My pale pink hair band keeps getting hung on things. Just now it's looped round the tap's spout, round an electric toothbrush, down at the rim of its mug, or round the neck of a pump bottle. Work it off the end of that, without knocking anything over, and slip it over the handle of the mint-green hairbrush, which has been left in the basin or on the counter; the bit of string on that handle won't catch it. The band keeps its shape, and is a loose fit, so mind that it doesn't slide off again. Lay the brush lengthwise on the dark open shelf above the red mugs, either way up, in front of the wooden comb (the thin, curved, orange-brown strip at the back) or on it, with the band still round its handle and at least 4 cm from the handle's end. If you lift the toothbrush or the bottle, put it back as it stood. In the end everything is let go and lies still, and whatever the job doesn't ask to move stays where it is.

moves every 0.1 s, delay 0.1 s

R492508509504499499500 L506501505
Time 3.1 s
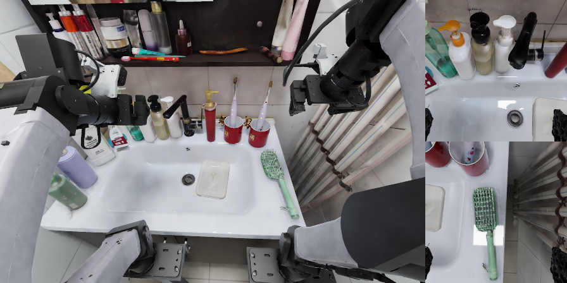C545 R559565339501590543600500498094 L444566345505558581600499494094

R484517519509498499500 L512503510500501499500
R477523526513498498500 L516504515500502498500
R477516531519499498500 L515503518501501497500
R484504531520501498500 L510502518502499498500
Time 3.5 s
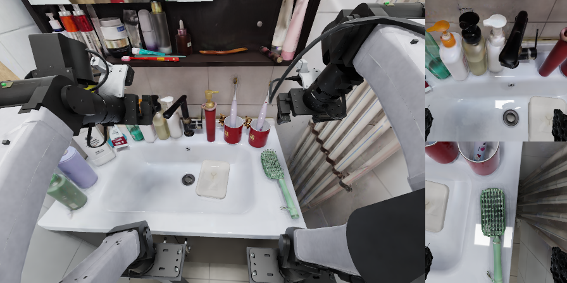C545 R552575342498590544600500504094 L448566346509559580600498491094

R485502533522502498500 L511501518503499498500
R483504535523502498500 L513500519504498498500
R482506532521502499500 L513497519505499498500
R481505533522502499495 L514498521504499498495
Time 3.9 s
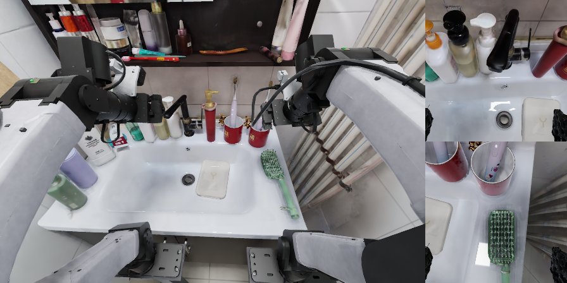C545 R545583349499583555600497507094 L453569351512560579599496488094

R481503536524503500495 L514499522504498498495
R480502534524502500500 L515500521504498498500
R479501534524502501500 L516499521505498497500
R477499535525503501500 L516500522505498497500
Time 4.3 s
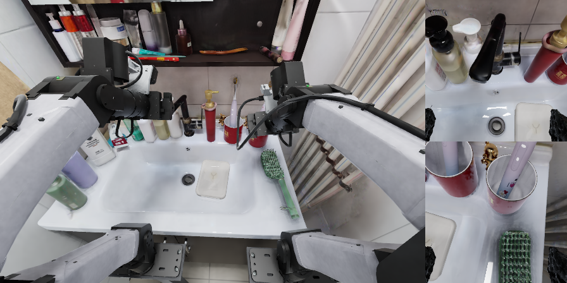C545 R538592355498576565599494509090 L459571355514560579599495486090

R477499533524503502500 L516500522505498497500
R475501533524503503495 L517500522505498497495
R475505534523503503495 L519500523506498498495
R476504531521503503495 L518499522506498498500
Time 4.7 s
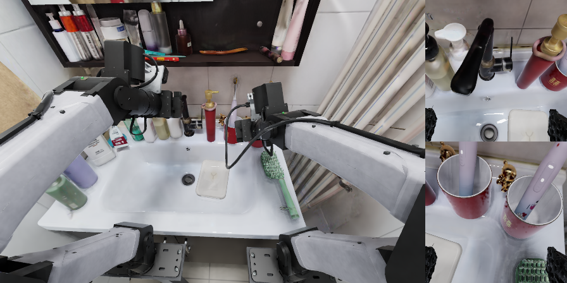C545 R530599362497565576599492510086 L465573360516559579599493485087

R475503529521503504495 L519501522506498498500
R473500529523504505500 L519501523506498497500
R475498525521504505500 L517501521506498497500
R473500523521504505500 L519502522506498497495
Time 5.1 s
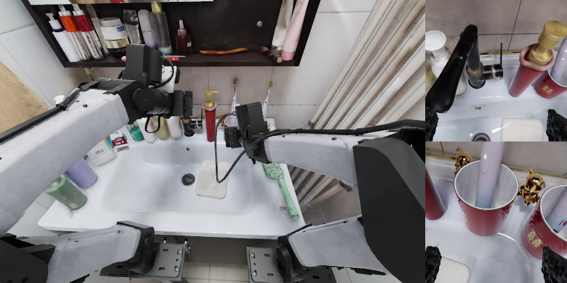C545 R521608367496556583599491511080 L472575366517558580598493484086

R472499523522504506500 L521502522507498497500
R476496520520504507500 L519501520507498498500
R475499518521504507495 L520503521507498498500
R473496518522505509495 L520503522508497498500
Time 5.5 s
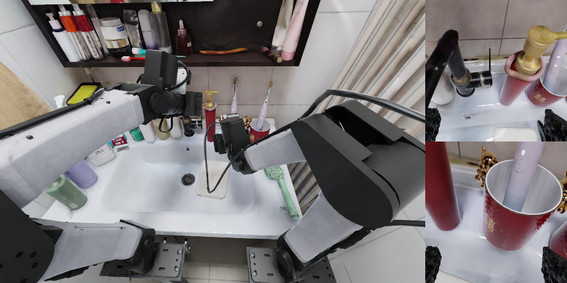C545 R512615372495546589599490510079 L479578370519556581598493483081

R477495515520504508500 L517501519507497497500
R479495511519504508500 L517503517507497497500
R483489511520504509500 L514501516507497497500
R482491509519504509500 L516501516507497498500
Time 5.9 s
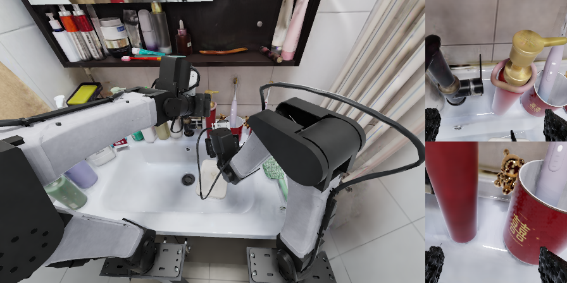C545 R504620375494534594599492509076 L485581374519553583598493482081

R485491507516503508500 L512501514506498498500
R487487507515503507500 L510500512506498498500
R489483508515503507500 L508500511506497498500
R489485508514502507500 L509500509505498498500
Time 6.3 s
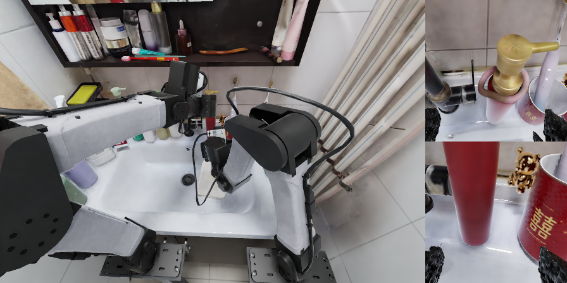C545 R500624375494525597600494508076 L488583377519551584598493482081

R488486508513502506500 L508501509504498498500
R488486508512502505500 L507501508504498498500
R488487507512501505500 L507501508504498498500
R489489506511501504500 L508502508504498499500
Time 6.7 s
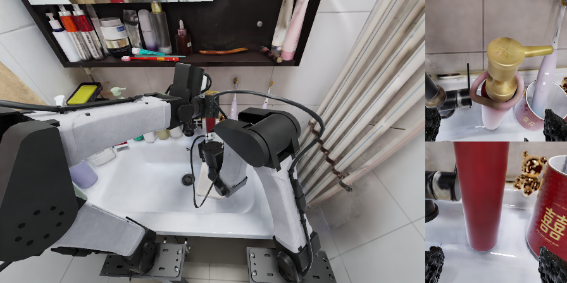C545 R497625376494518598600497507076 L491584379519549585598493482081

R492489505509501504500 L505501507504498499500
R494487505508501503500 L503500506503498499500
R495485505507501503500 L501498504503498498500
R496488504506501502500 L501498504503498498500
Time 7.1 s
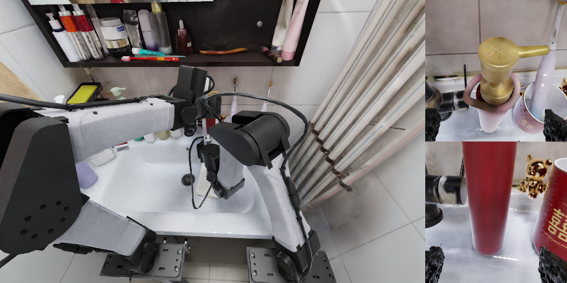C545 R496625376494514599600498507076 L492584379518548586598494482081

R496491504505501502500 L502498504503498498500
R496492504504501502500 L501499504502498499500
R497494503503501501500 L502499503
R498495501 L501500502
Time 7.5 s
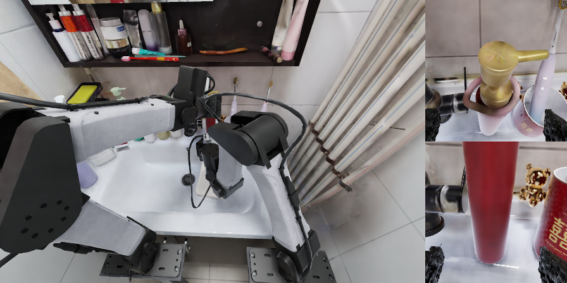C545 R495623377494511599600499506076 L492584380518547586598493483081

R499498500
hold
hold
hold
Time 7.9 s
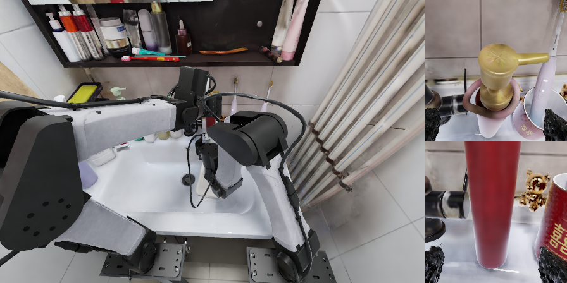C545 R495622377495509599600499505076 L492584380517546587599493484081

hold
R500502513 L502505508
R500503524 L503509515
R501503525 L503509517
R504508524497499498500 L503502517
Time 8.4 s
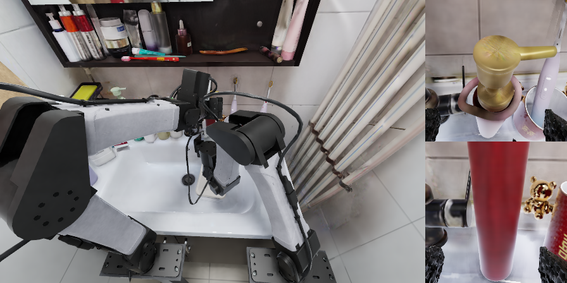C545 R493620380495507600600501505076 L493587382517548586599493484081

R503512520495498497500 L503492517503501498500
R500513519495497497500 L503488518504501498500
R499514516495497497500 L502487518504501498500
R500514511495497497500 L501486515504501498500
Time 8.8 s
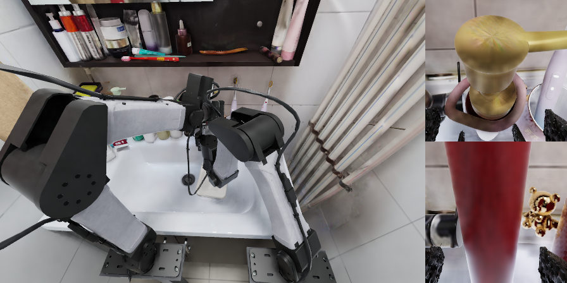C545 R494619388497505600600502503076 L494592385516550585599494485081

R500513510495497497500 L501487513504501498500
R501512510495497497500 L500487513504501498500
R501511511495497497500 L501487514504502498500
R501511510495497497500 L500487513503502498500
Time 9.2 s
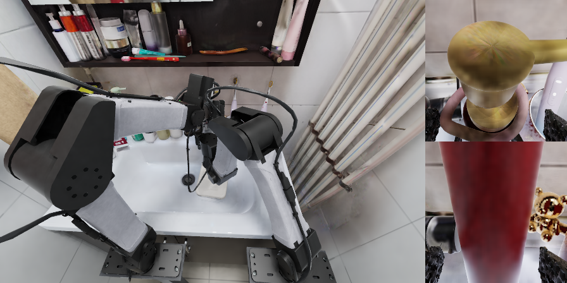C545 R493620390497505600600502503076 L495593387516550585599494485081

R501512507495497497500 L501488511503502498495
R501513504495497497500 L501490509503502499495
R501513503495497497495 L501490508503502499492
R502512503495498497495 L501489507503502499492
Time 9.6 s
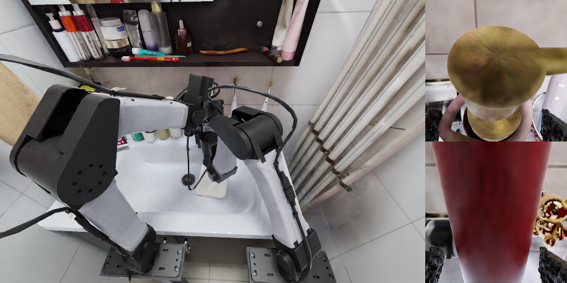C545 R493620392496506600600501504075 L495594388516549586599493485076

R502511503496498498492 L500489507503502499492
R502510503496498498492 L500489506503502499492
R502508502497498498492 L500490506502502499492
R501505501497499499492 L500491505502502499492
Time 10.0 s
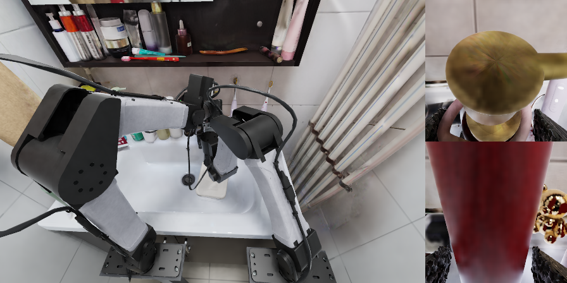C545 R494622392496508600600500504064 L495593389516548586599493485064

R499503500499499499492 L500491505502502500492
R499501500499499500492 L501492504502501500492
R500499500500500500492 L501494503501501500492
R500498500500500500492 L500496502501500500495
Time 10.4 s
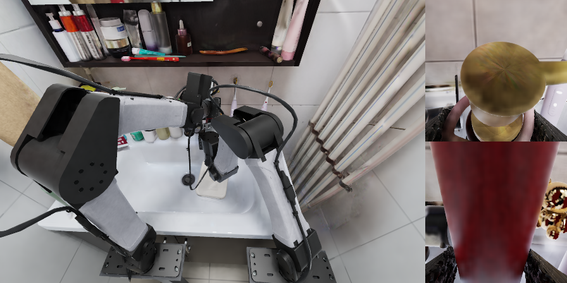C545 R494624392494510599600499506052 L495592390518547586598493484059

R501498500501501501492 L500499501500500500495
R501497500501501501492 L499501500500500500506
R501497500501501501492
R500497500501500501492
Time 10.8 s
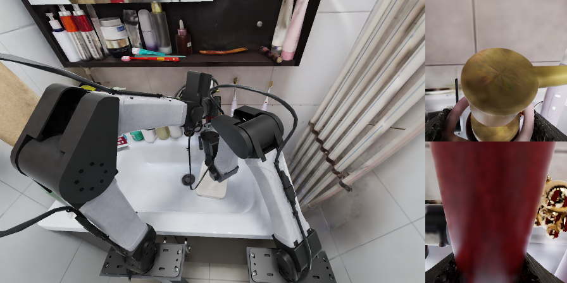C545 R494624393494511599600499506041 L495591390518547587598493484059

R500497500501500501495
R500497500501500501495
R500497500501500501506
R500497500
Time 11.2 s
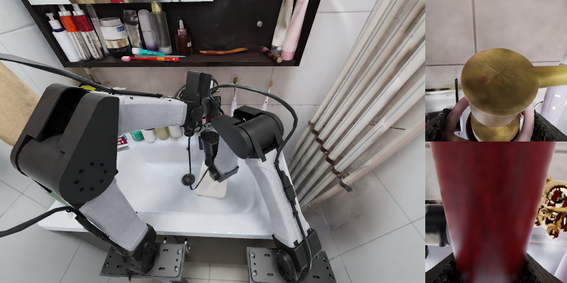C545 R494624393494511599600499506041 L495591390518546587598493484059

R500497500
R500497500
R500497500
R500498500
R500498500
R500498500
R500498500
R500498500
R500498500
R500498500
R500498500
R500498500 L500498499500502500500
R500498500 L500494499501505500500
R500498500 L500490499502508501500
R500498500 L500486498503509501500
R500498500 L499483497505510506500
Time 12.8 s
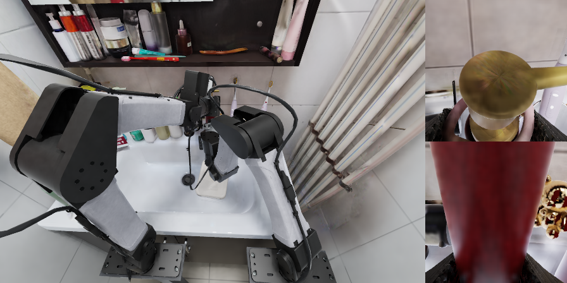C545 R494624393494511599600499506041 L495591391522546586597492479059

L499480496508511509500
L498478496509510515500
L497477497510508518500
L497474497511507521500
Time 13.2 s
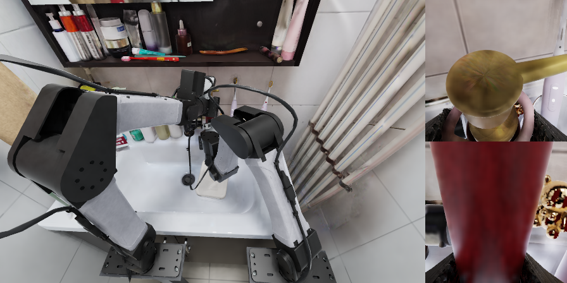C545 R494624393494511599600499506041 L495590391526546585595503469059

L497471497512506522500
L498466497510507523500
L497462497509507523500
L497460497507506524500
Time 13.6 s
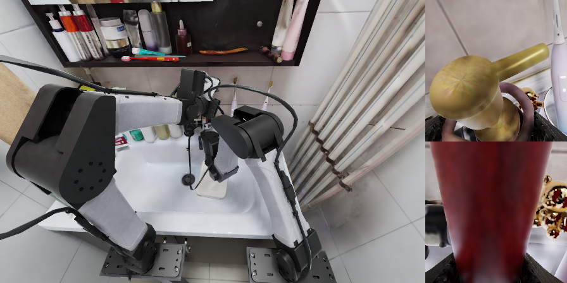C545 R494624393494511599600499506041 L494589391524546585589523462059

L497462496505505525500
L498467494504503526500
L499475491501502527500
L500480490501501527500
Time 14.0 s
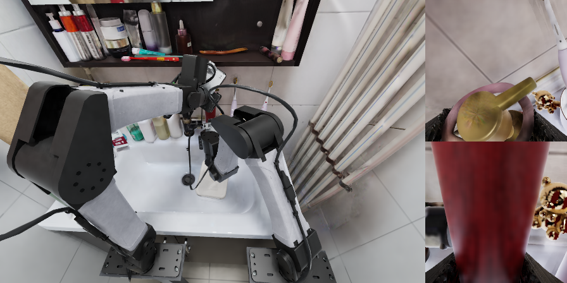C545 R494623393494510599600500506041 L494582393520546586581542459059

L500483491500500528500
L500487492500499528500
R500502499 L502490494500498528500
R500502499 L500497494498495529500
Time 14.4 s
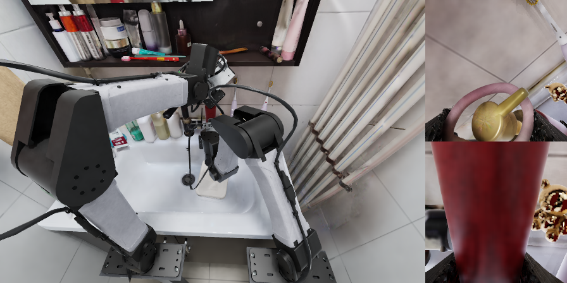C545 R494623393494509599600501506041 L496576391510547588566563459059

R500503499 L500502494497493529500
R500503499 L500502494496490528500
R500503499 L499501493495488527500
R500503499 L505503494494485521500
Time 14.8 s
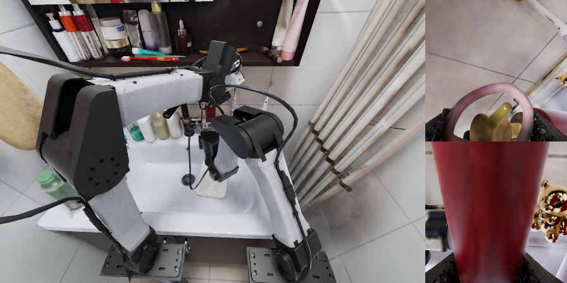C545 R494623393494509599600500506041 L498575391498548588553575461059

R500502499 L509505493493484516500
R500502500 L505505493494485510500
L502502495497488507500
L496499496500490506500
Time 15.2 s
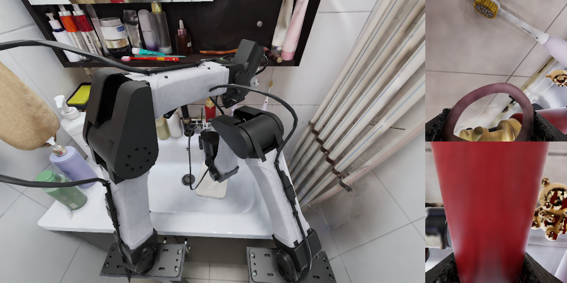C545 R494623392494510599600500506041 L507577391483551584543581460059

L499496498501492505500
L502494496501494505500
L504493495501495504500
L506493494501496504500
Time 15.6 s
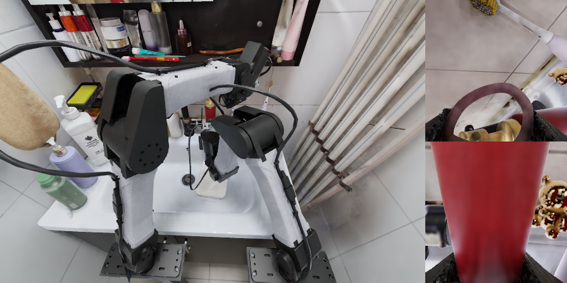C545 R494624392494510599600499506041 L507578392478551583543582462059

L506493494501496503500
L506493494501497503500
L504493494501497503500
L501493494501496503500
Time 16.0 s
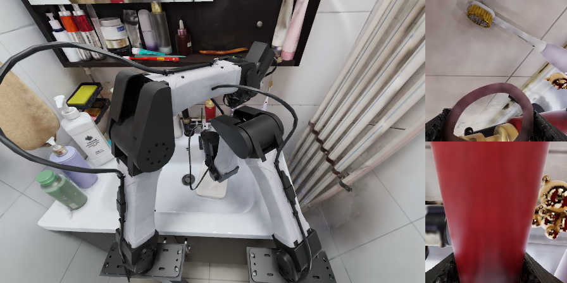C545 R494624392494510599600499506041 L510578392477550583542582462059

L499493494501496503500
L498494494501496503500
L497494494501497502500
L497494494501497502500
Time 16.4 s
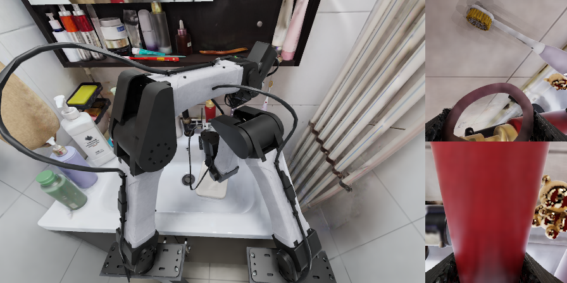C545 R494624392494510599600499506041 L511577392476550583541583462059

L498494495501497502500
L498495496
L498496498
L499498500
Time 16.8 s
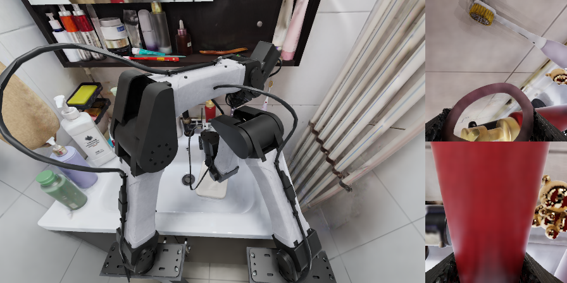C545 R494624392494510599600499506041 L510576390474549583540584463059

L499498501
L500498501
L500498501
L500498501
L500498501
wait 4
R499499500502500500500
R499499500505500500500
R499499500506500500500
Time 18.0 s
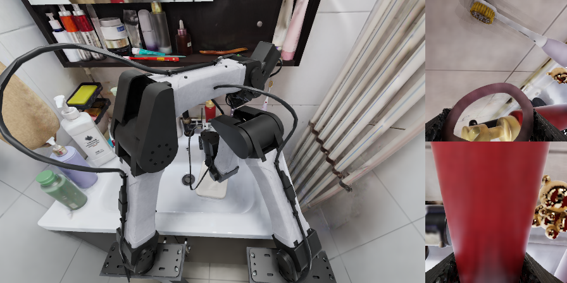C545 R494624392494510599600499506041 L510576390473549583540584463059

R499499501507500500500
R500500501506500500500
R500499501505501500500
R499499501504501501530
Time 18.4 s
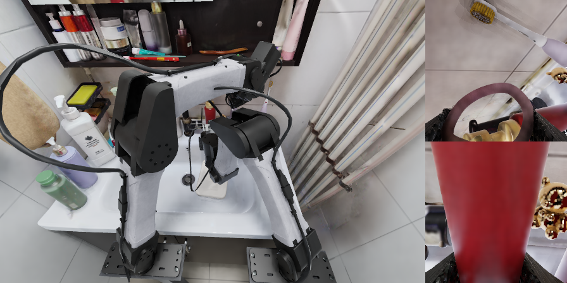C545 R494624392494506600600498506041 L510576390473549583540584463059

R499499501503501501530
R500503501501501500517
R502513499497501498500
R503517498495501497500
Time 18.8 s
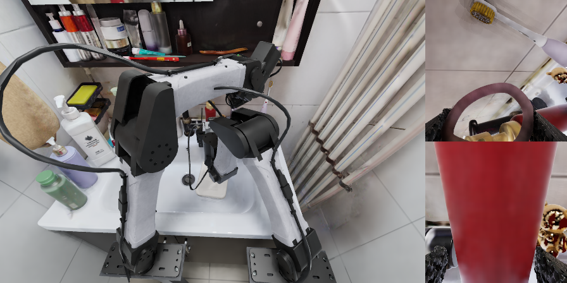C545 R493619393494499600600501506070 L510576390473549583540584463059

R502515498496501497500
R501511498497500498500
R501508499497500498500
R500506499
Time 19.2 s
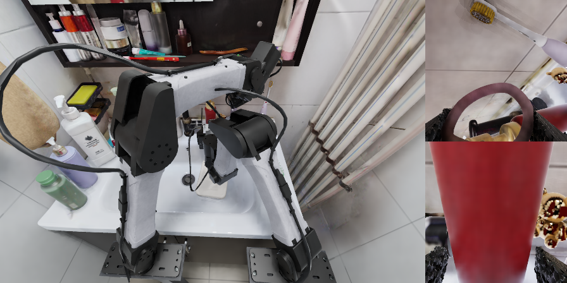C545 R494622393494501600600500506070 L510576390473549583540584463059

R500504499
R500504499
R500503499
R500502499
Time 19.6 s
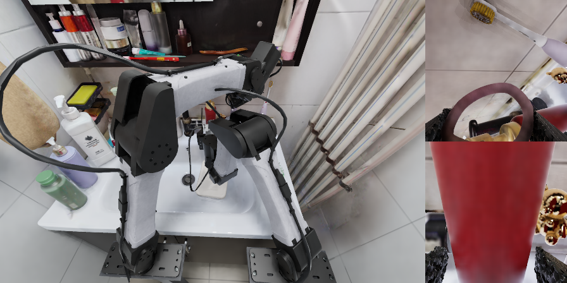C545 R494623393495502600600499505070 L510576390473549583540584463059

hold
hold
hold
hold
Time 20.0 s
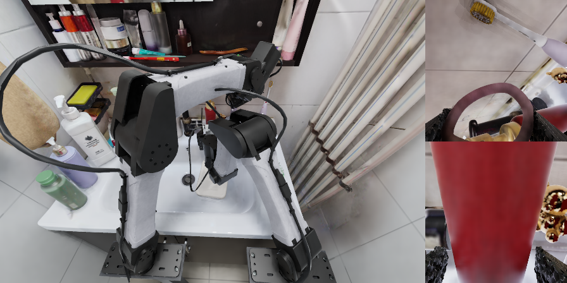C545 R494623393495503600600499505070 L510576390473549583540584463059

hold
R501498491499500500500 L509501496496506496500
R501497484497500500500 L518503491492512493500
R501493471493500500500 L520502484490517488500
R499482464490500502500 L519500477488520485500
R499475475494501505500 L512498478490517488500
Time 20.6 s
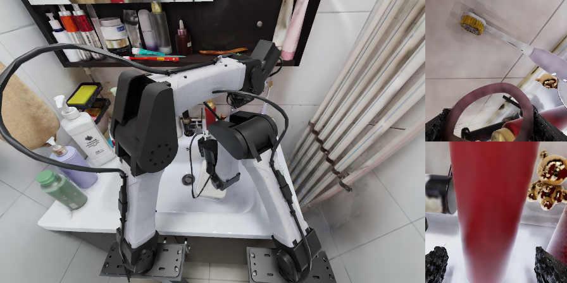C545 R495628386494513599600494507070 L514577390482554582543580457059

R506480478491502505500 L504494471491517485500
R515494477486502502500 L496501466489518485500
R525504470478501499500 L487509460487519484500
R528502471476499499500 L483507459488519482500
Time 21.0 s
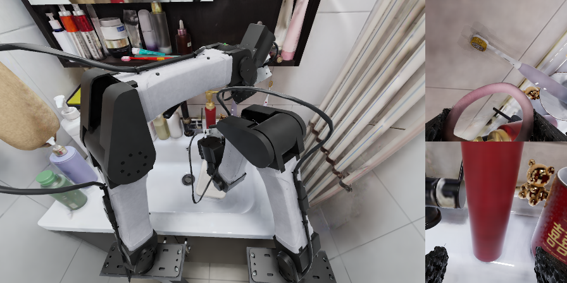C545 R496623378493521598600495508070 L516570385500555583550572452059

R531503474474498499495 L482503456490519479500
R536510474472498498495 L483501454491520477500
R527516480477498498500 L492507463492517484500
R526518476475497498494 L493509463493516484500
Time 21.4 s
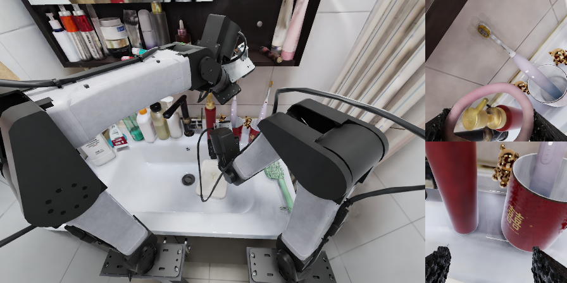C545 R507619370495542591599493508065 L506564375523554581560558445059

R528517474474497498495 L493512460494517483500
R525510479479498500500 L492520464492515487500
R527501479480498501495 L490512461495514484500
R527500477477497500495 L492508459497515481500
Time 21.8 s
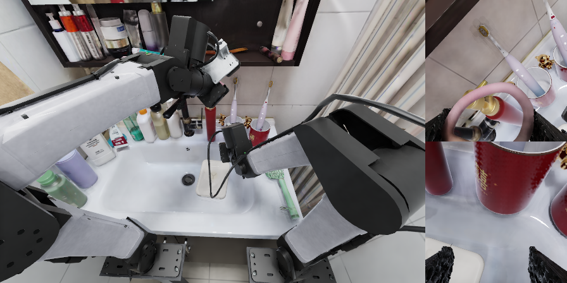C545 R516624364497561579599492510059 L501561368537548579565548441059

R521496483481497500500 L493516462495514486500
R521489483482497501495 L493513461496513484500
R523489479480496501495 L495512459498514482500
R522490481483497501500 L495520463496513485500
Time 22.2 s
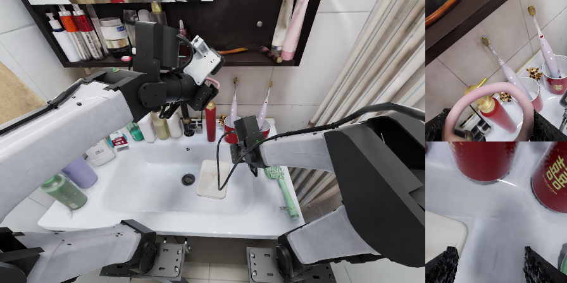C545 R524625359498574568599492511054 L496557361547539579569539440059

R523488478482497502495 L495517461497513484500
R523488474480496503495 L497513460498514482500
R521488478483497503500 L498519463497513485500
R522486475482497504495 L498517461498513484500
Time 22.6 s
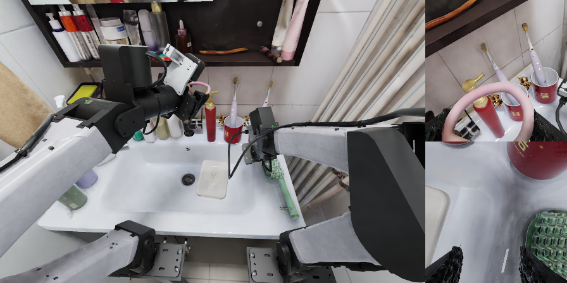C545 R534624353500586552599493512047 L490556353555526579574529439059

R522487470481496505495 L499516461498514482500
R519487474483497505500 L500521466496513485500
R519488472482497506500 L500519464497513483500
R519490468479497508500 L501519463497514481500
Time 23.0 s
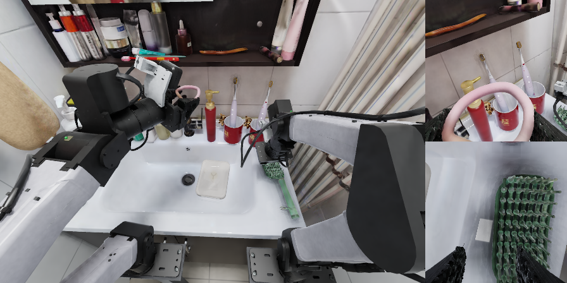C545 R544622345499594534599496512042 L485553343561510578576517438059

R516492473482498507500 L501523468496512485500
R514496472481497508500 L503520469496513485500
R509498472482496509500 L505518471497513486500
R509498473483497510500 L503525475495512487500
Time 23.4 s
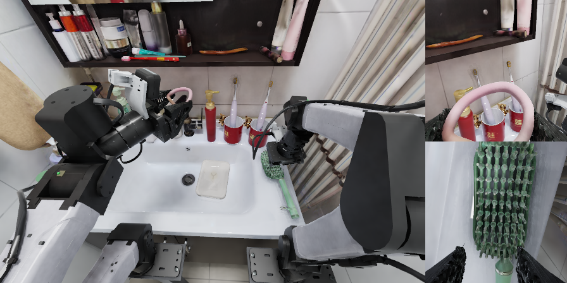C545 R552620339496598519599501513042 L481551334565494576576507436059

R506496479486498509500 L505525479494511490500
R502496481488498509500 L506524483493510492500
R501496484490499508500 L505525485493509493500
R501496485491500508500 L504528488493508494500
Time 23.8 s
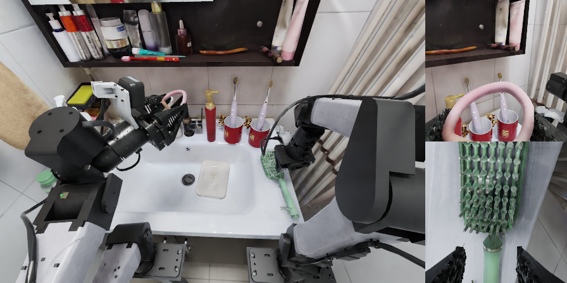C545 R556621334492599508599506513042 L480549329566485573574500433059

R500496487492500508500 L504530490492508495500
R500496489493500507500 L504530492492508496500
R500496489493500507500 L503530492492507496500
R500495489493500507500 L503531493492507496500
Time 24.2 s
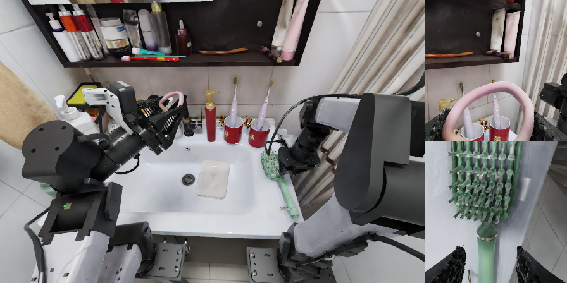C545 R558622331490599501599510513042 L479548326566478571572494431059

R499495491494501507500 L504531495492507497500
R497494493495501507500 L505532498492506499500
R495493494496501506500 L505532500492506501500
R494493495497501506500 L505533501492505502500
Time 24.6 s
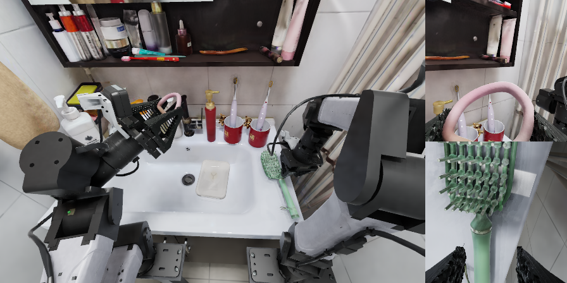C545 R560622329488599498598512513042 L479548324567474570570492429059

R494493496497501506500 L505534502491505502500
R494493496497501506500 L504535503491504503500
R495495496498501505500 L504531503491503502500
R496497496498501503500 L502522503493502502500
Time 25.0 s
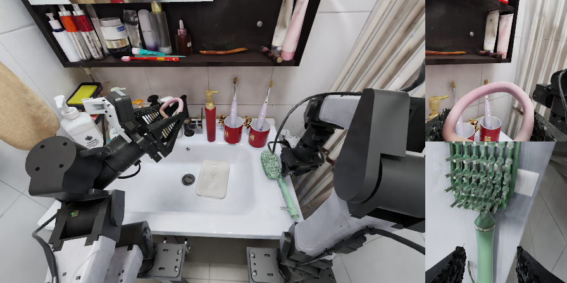C545 R559621329486599497598514512042 L480551323569476569569490428059

R497499496 L501515502495501501500
R499499498 L501509502497501501500
L500505502
hold
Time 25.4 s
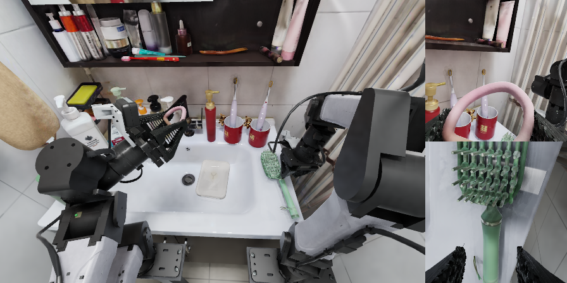C545 R558621328483598495598517512042 L481556324570480568567487427059

hold
hold
R499510500499501500500
R497518498498501499500
R497521498497501499500
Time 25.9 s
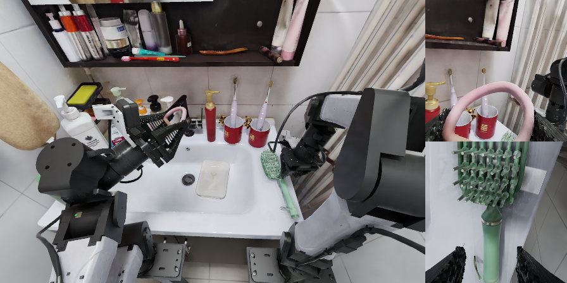C545 R558621328483598494598517512042 L481556324571481568567487427059

R496524498
R497523499
R497522499
R497520500
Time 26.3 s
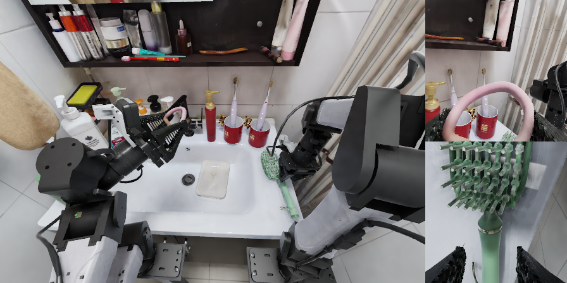C545 R558625327482598492598519510042 L481556324570481568567487427059

R497518500
R497517500
R497517500
R496517500
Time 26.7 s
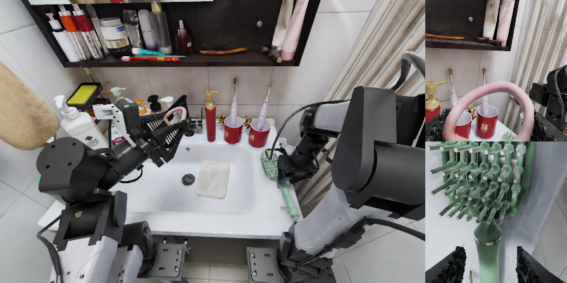C545 R557628327483598492598518510042 L481556324570481568567487427059

R497514499
R497511499
R498509499500501499495
R497509498500501499495
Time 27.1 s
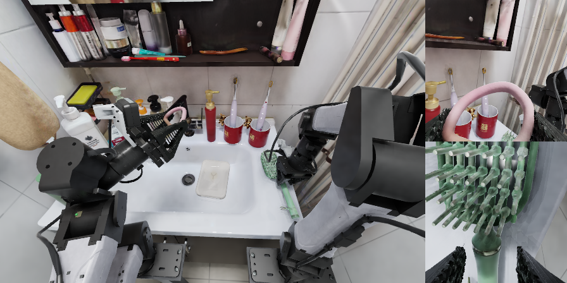C545 R557630327483598492598518510041 L481556324570481568567487427059

R497509498500500499492
R497509498500500499492
R498507499500500499492
R500504500500501499492
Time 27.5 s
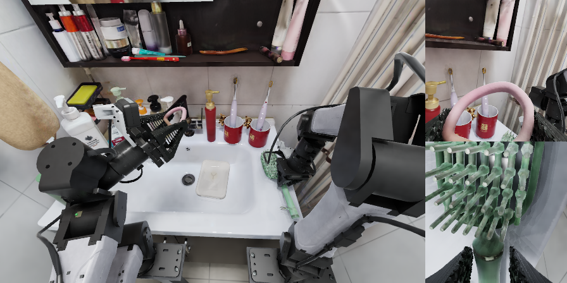C545 R556632327483598492598518510030 L481556324570481568567487427059

R501502501500500499492
R501501500500500499492
R500501499500500500492
R500500499500500500492
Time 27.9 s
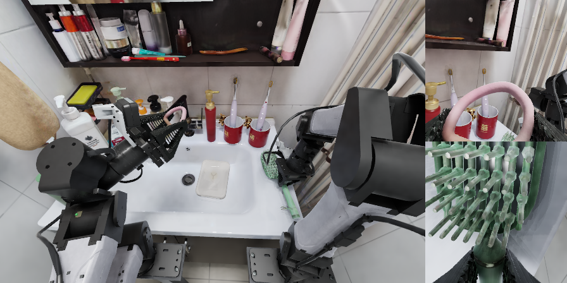C545 R556633327483598493598518510021 L481556324570481568567487427059

R500501499500500500495
R500501499500500500495
R500500499500500500506
hold
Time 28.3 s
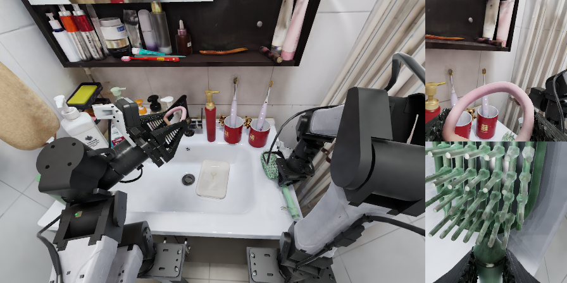C545 R556633327483598493598518510021 L481556324570481568567487427059

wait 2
R500497499
R500493499
R495485499501506504500
R489478500502513509500
R480468501503519514500
R472460502503522517500
R466454504502524519500
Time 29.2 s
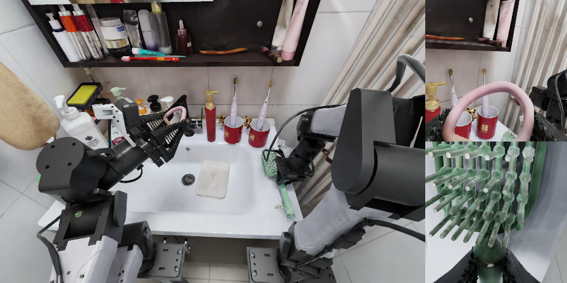C545 R553630327477597496597523501021 L480556324570481568567487427059

R461450506501524520500
R456446511499524521500
R452443514498524521500
R449442515496523522500
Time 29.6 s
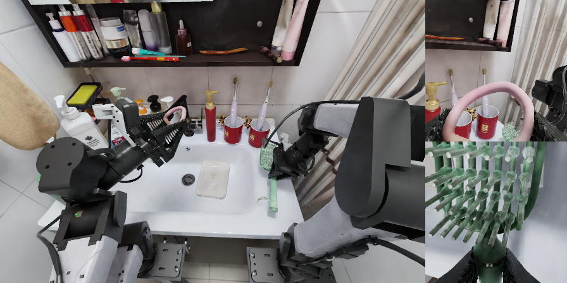C545 R545622328464593501592535482021 L480556324570481568567487427059

R449441514494523523500
R448441515492522523500
R448440516491522524500
R447439516490521524500
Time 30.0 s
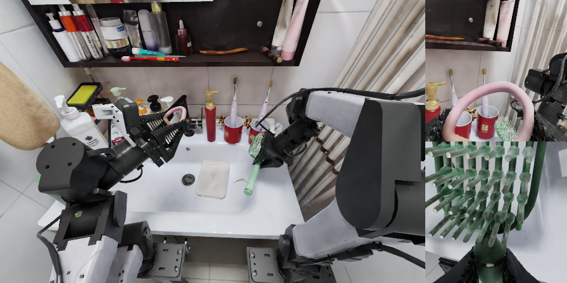C545 R529609333448585505577549459021 L480556324570481568567487427059

R448440516489520525500
R449441516488518525500
R451442516487517525500
R453444517486516526500
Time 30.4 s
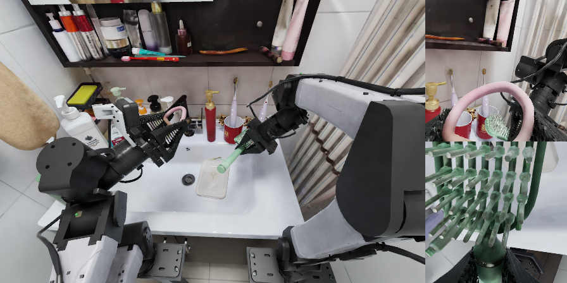C545 R515597337434575506558556441021 L480556324570481568567487427059

R455447520486515526500
R459450521486513526500
R462449521487512526500
R473457517492508521500
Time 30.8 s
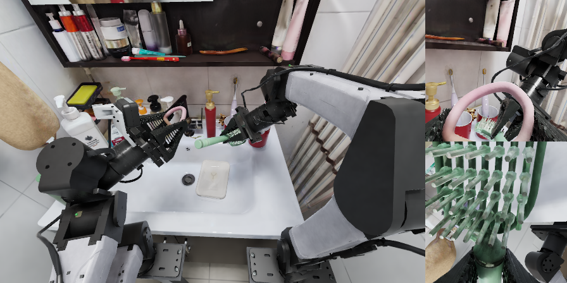C545 R502587340421562505537553424021 L480556324570481568567487427059

R482464513498504515500
R489470511502501511500
R492474509504500508500
R493476508506499507500
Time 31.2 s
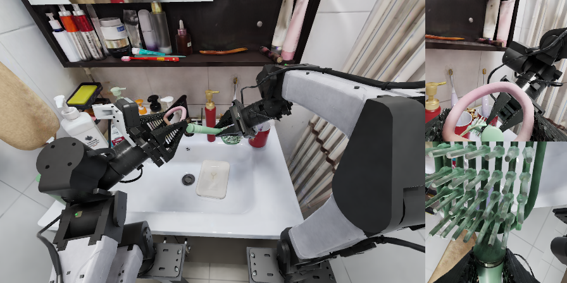C545 R499584341416555505527549417021 L480556324570481568567487427059

R494476508506498506500
R495480506506498505500
R496487503504499504500
R498496500
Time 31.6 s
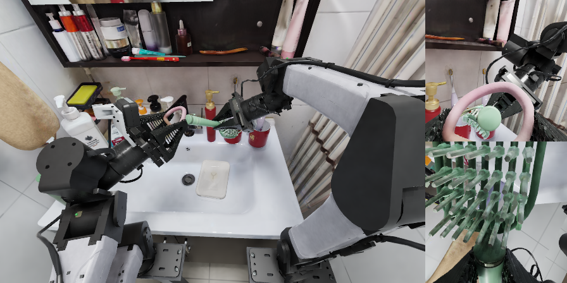C545 R497578344414551507524553419021 L480556324570481568567487427059

hold
hold
R501501499
R501502499
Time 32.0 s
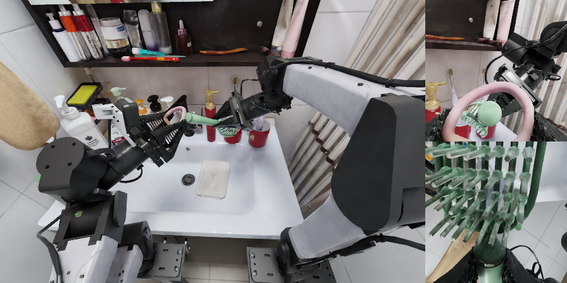C545 R497577344413548507524554419021 L480556324570481568567487427059

R501502499
R501502499
R501502499
R501502499
R501502498
R501502498
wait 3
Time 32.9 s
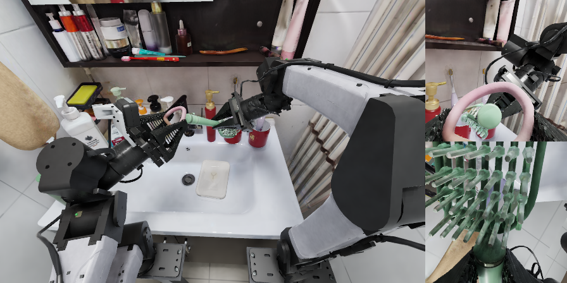C545 R497578344413549507524554419021 L480556324570481568567487427059

hold
L505503504
L509506507
L515513513
L516519519
L515521522501496501500
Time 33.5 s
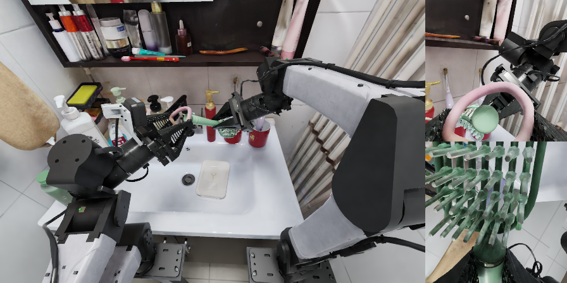C545 R497578344413548507524554419021 L483557325572481567566486426059

L511515520503495501500
L508506515506495501500
L505500510508496500500
L505498506508497500500
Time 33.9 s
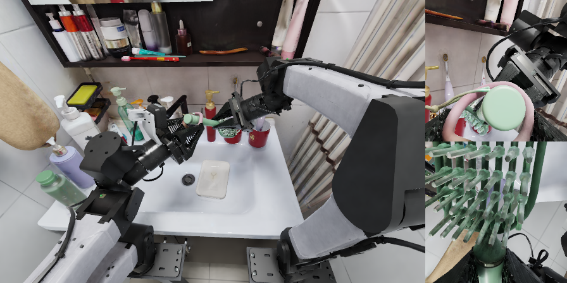C545 R497578343413549507524554419021 L488566333571485569567482428059

L506496503508499500500
L506495502507500500500
L506496502506500500500
L507498501506500500500
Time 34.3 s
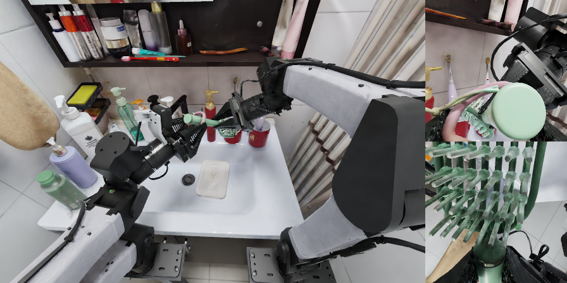C545 R497578343413549507524554419021 L490568336569484570568483429059

L508499500506501500500
L506497499506501500500
L504495498506500500500
L503492496506501500500
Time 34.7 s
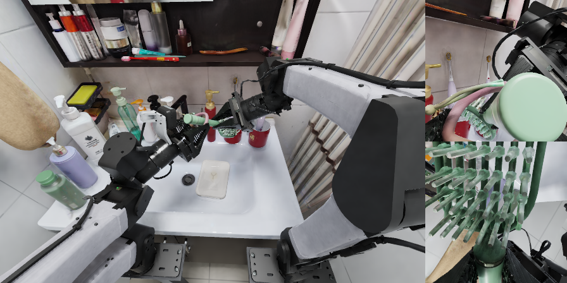C545 R497578343413549507524554419021 L491569337569484571569483429059

L503493495505501500500
L502494495504501500500
L503495495504501501500
L502496495504501501500
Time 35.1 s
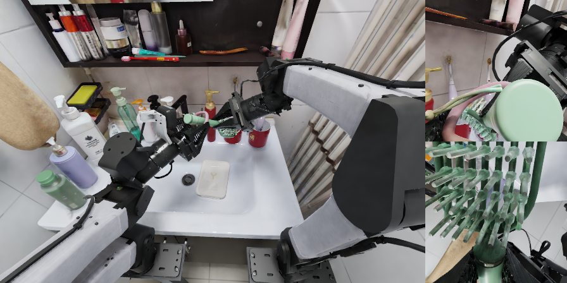C545 R497578343413549507524554419021 L491569337569482571569484429059

L502497497503501500500
L501498498
L501498498
L500498499
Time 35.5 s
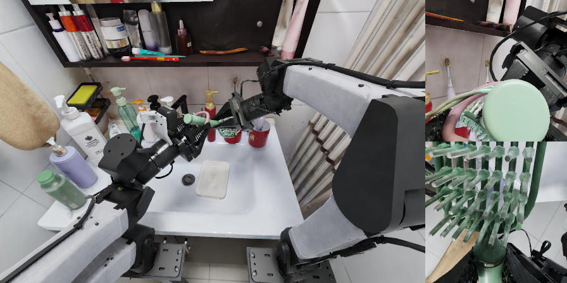C545 R497578343413549507524554419021 L492568336569481569568487428059

hold
hold
hold
hold
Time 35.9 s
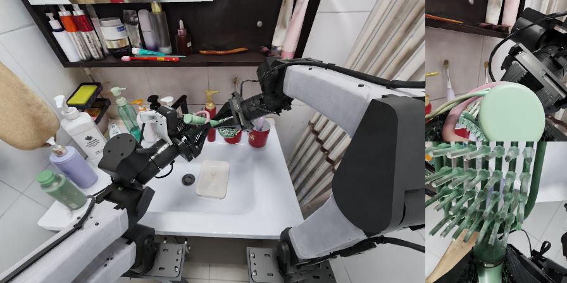C545 R497578343413549507524554419021 L492568336569480569568487428059

L500501500499500500522
L500501499499501500522
L500501500499501500514
hold
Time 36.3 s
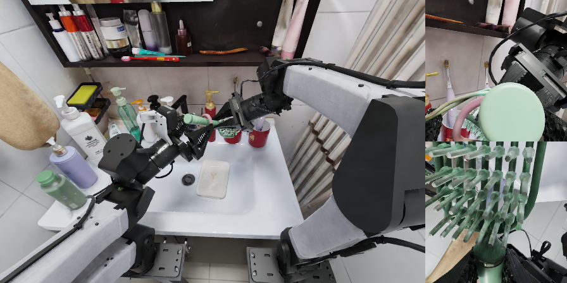C545 R497578343413549507524554419021 L492568336569480569568487428079

hold
hold
hold
hold
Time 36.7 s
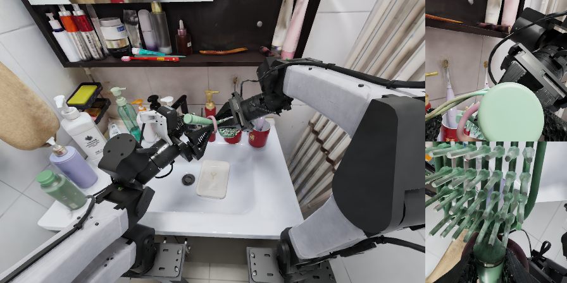C545 R497578343413549507524554419021 L492568336570480569568487428079

L494502494
L488504487
R500493503501503498500 L481508479
R500487505502505496500 L479513475497501501500
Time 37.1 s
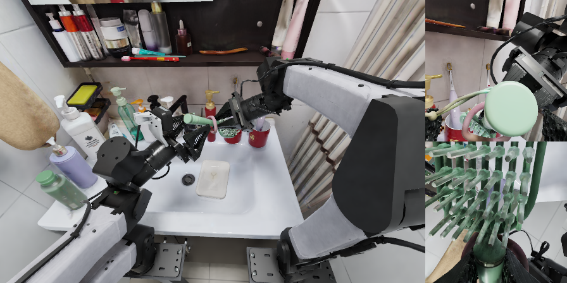C545 R497578343413549507524554419021 L490567335569479569569488428079

R501476510505510494500 L482518477494503501500
R501466514508513492500 L487522480491504501500
R501457519511517491500 L496523489488506501500
R502453523512520490500 L502520494489506500500
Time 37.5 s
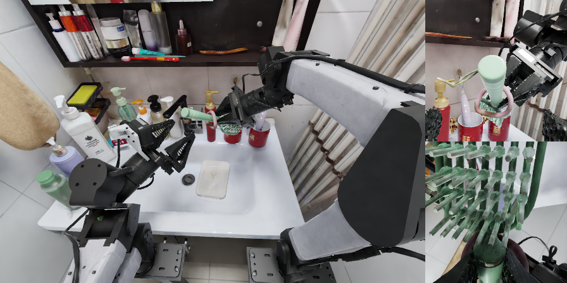C545 R497573345417553515519553418021 L481566326566474570572495430079

R503453526512523489500 L505516499490506499500
R504453529512525489500 L503512500492503499500
R505466525509521492500 L501510502494501499500
R507465526510522493500 L500509503494500499500
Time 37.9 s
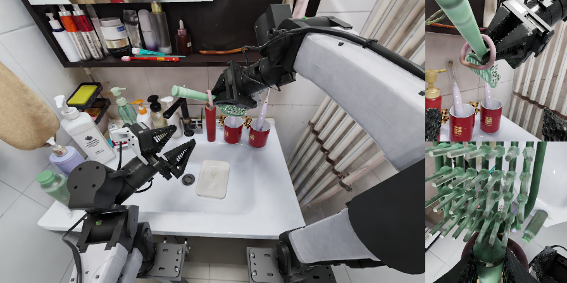C545 R496559349426558534511559420021 L482568325570478568568491427079

R508463529510523493500 L500507502496500499500
R506465526511519494500 L500505501
R506464529511521493500 L500502500
R507471534508524492500
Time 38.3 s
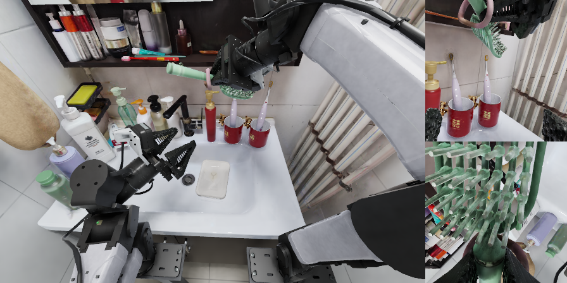C545 R497548353436557551501566425021 L482571325570481569568488427080

R506479531507520493500
R508478534507521493500
R511478536508524492500
R509473544510525492500
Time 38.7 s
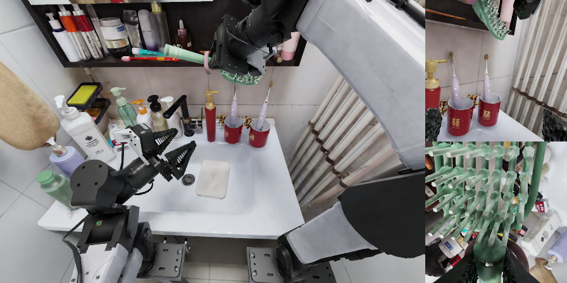C545 R497539360447556564492571430021 L482571325570481569568487427080

R510474546510525492500
R512483549508523492500
R512489551507521492500
R511501552504515492500
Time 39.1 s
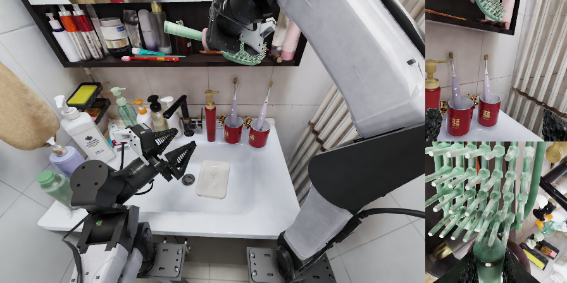C545 R497530371463552577483578440021 L482571325570481569568487427080

R510508549503511493500
R509511541502507494500
R511514534502506492500
R511511529503505491500
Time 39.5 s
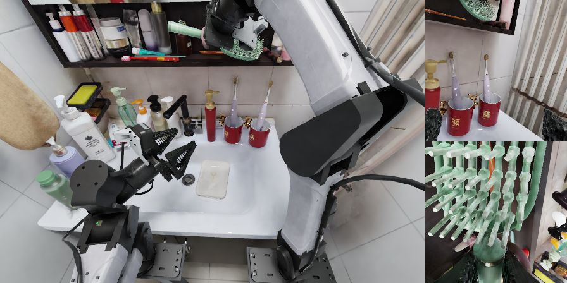C545 R497532382469553579482579441021 L482571325570481569568487427080

R509510526504504491500
R508508525504504491500
R508508523505504490500
R508510522505504489500
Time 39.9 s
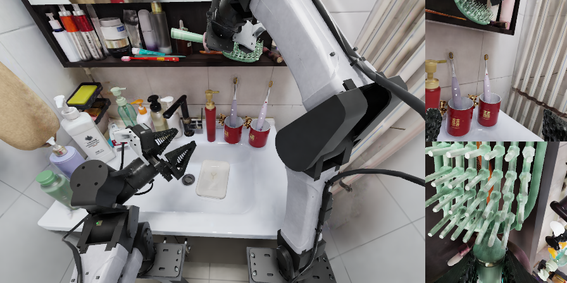C545 R497536385472555579485578440021 L482571325570481569568487427080

R508511521504504488500
R506514521504504488500
R505514519504504488500
R505514519503504488500
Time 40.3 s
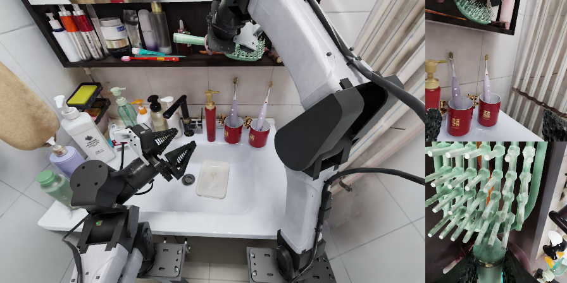C545 R499537387475556579489580441021 L482571325570481569568487427080

R504511517503503491500
R503510515502503492500
R502510514502503493500
R502509514502503494500
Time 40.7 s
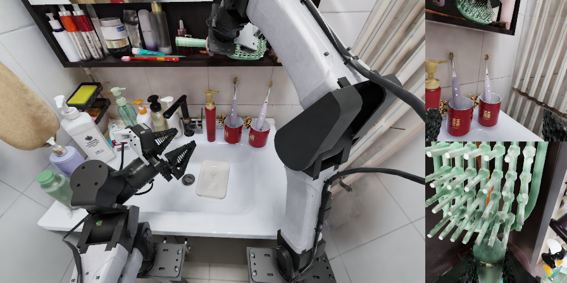C545 R500539388479556580492581442021 L482571325570481569568487428080

R501509514502503494500
R501509514502503494500
R500508513502502495500
R499505510502501497500
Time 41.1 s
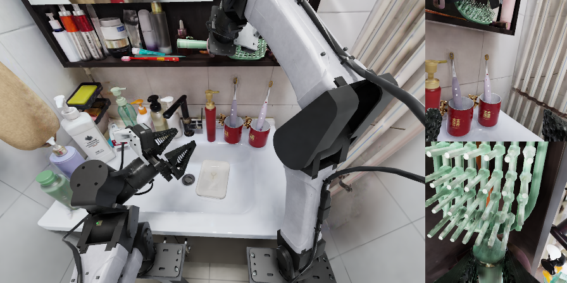C545 R500540389482556581494582442021 L482571325570481569568487428080

R499504506
R499502503
R499502501
hold
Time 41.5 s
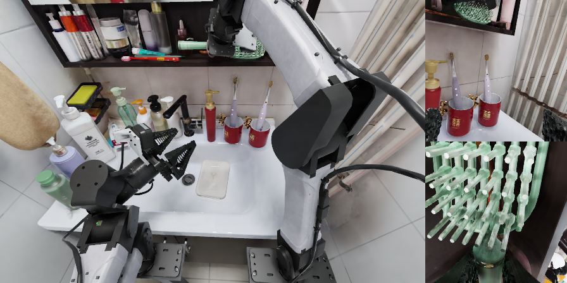C545 R500541392484555582496583444021 L482571325570481569568487428080

hold
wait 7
R499501499499500500520
R500501499499500500520
R500501499499500500512
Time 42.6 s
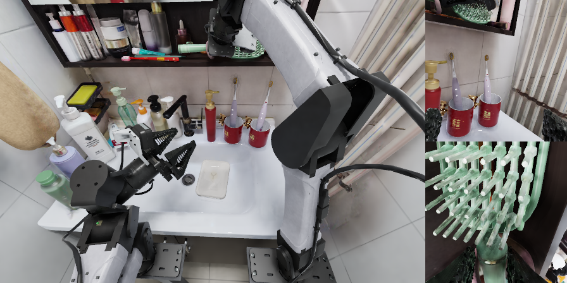C545 R500541392484555582496583444033 L482571325570481569568487428080

R500499498
R500497497
R501497497
R502495492
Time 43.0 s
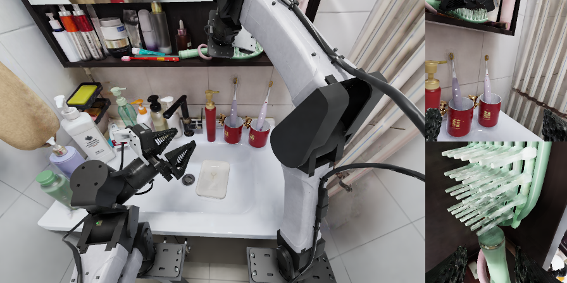C545 R500542392484555582496582444040 L482571325570481569568487428080

R502492487
R504485477
R506480469
R509477467
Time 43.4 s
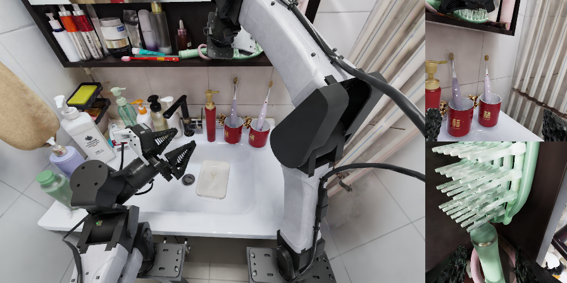C545 R499543391484557581497581442040 L482571325570481569568487428080

R512473467503501501500
R513475470503502501500
R512480474
R511485477
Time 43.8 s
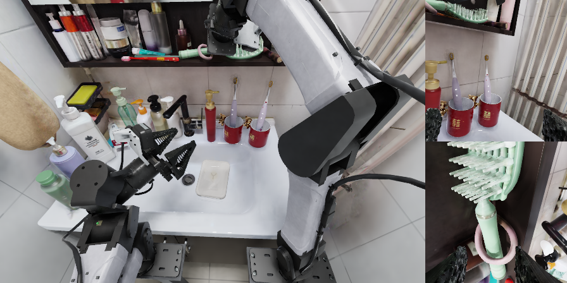C545 R500538383482556581497582443040 L482571325570481569568487428080

R511487480
R511487481502503499500
R512485481502503499500
R512484481503503499500
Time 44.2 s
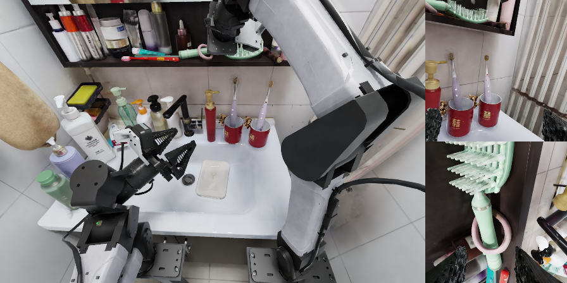C545 R500537381482557580497581441040 L482571325570481569568487428080

R513483482503503500500
R513483484503503500500
R512485486503503500500
R511486489503503500500
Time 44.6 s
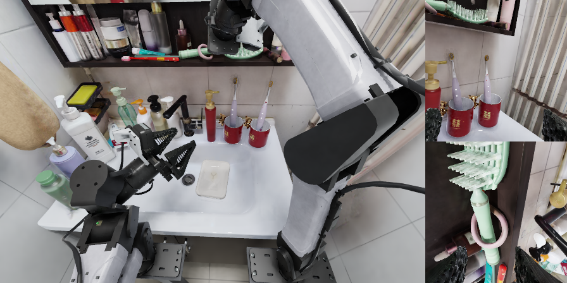C545 R500536378482558580497581441040 L482571325570481569568488428080

R511486490503503500500
R511486490504503500500
R510485490504503500500
R509486491504502500500
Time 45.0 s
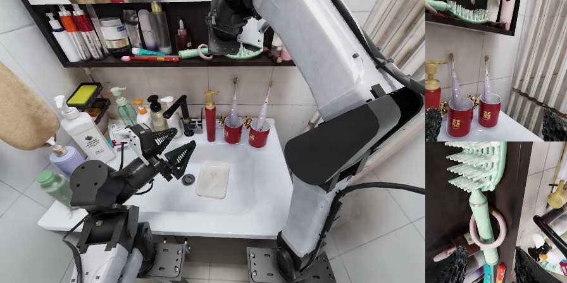C545 R501536378482558579497580441040 L482571325570481569568488428080

R506490494503502500500
R503498498
R500504502
R498506503
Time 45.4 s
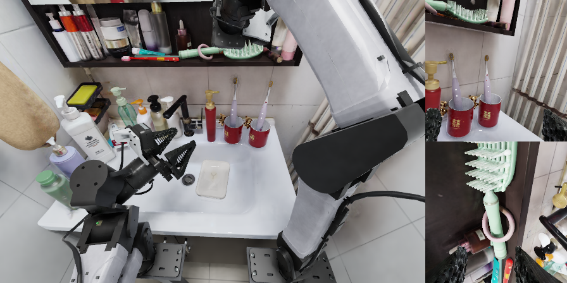C545 R504531375484554582495583444040 L482571325570481569568488428080

R498503503
R498503503
R498503503
R498503503
R498503503
R498502503
R498502502
R498502502
R498502502
R499502502
R499502502
hold
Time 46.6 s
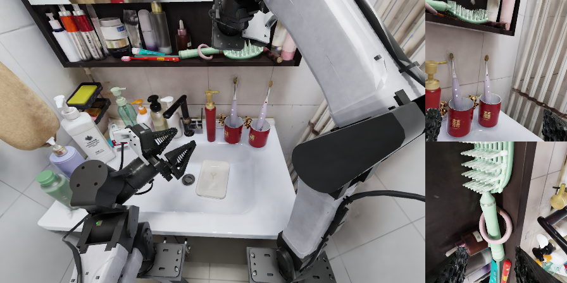C545 R503532375484555582496583444040 L482571325570481569568488428080

hold
hold
hold
hold
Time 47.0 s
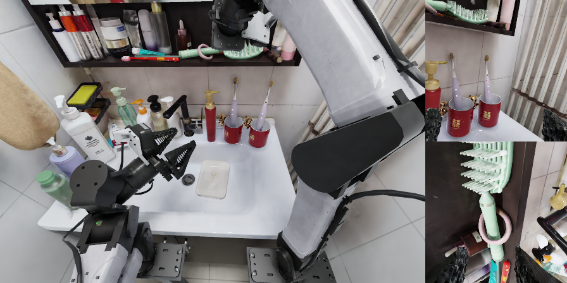C545 R503532375484555582496582444040 L482571325570481569568488428080

hold
hold
hold
hold
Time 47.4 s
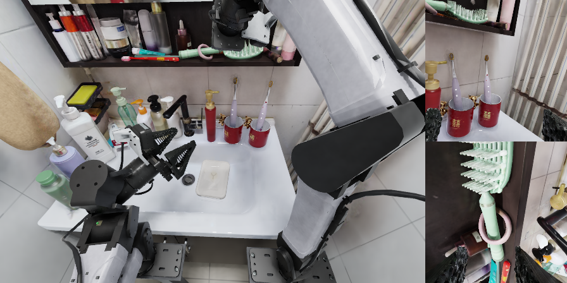C545 R503532375484555582496582444040 L482571325570481569568488428080

done
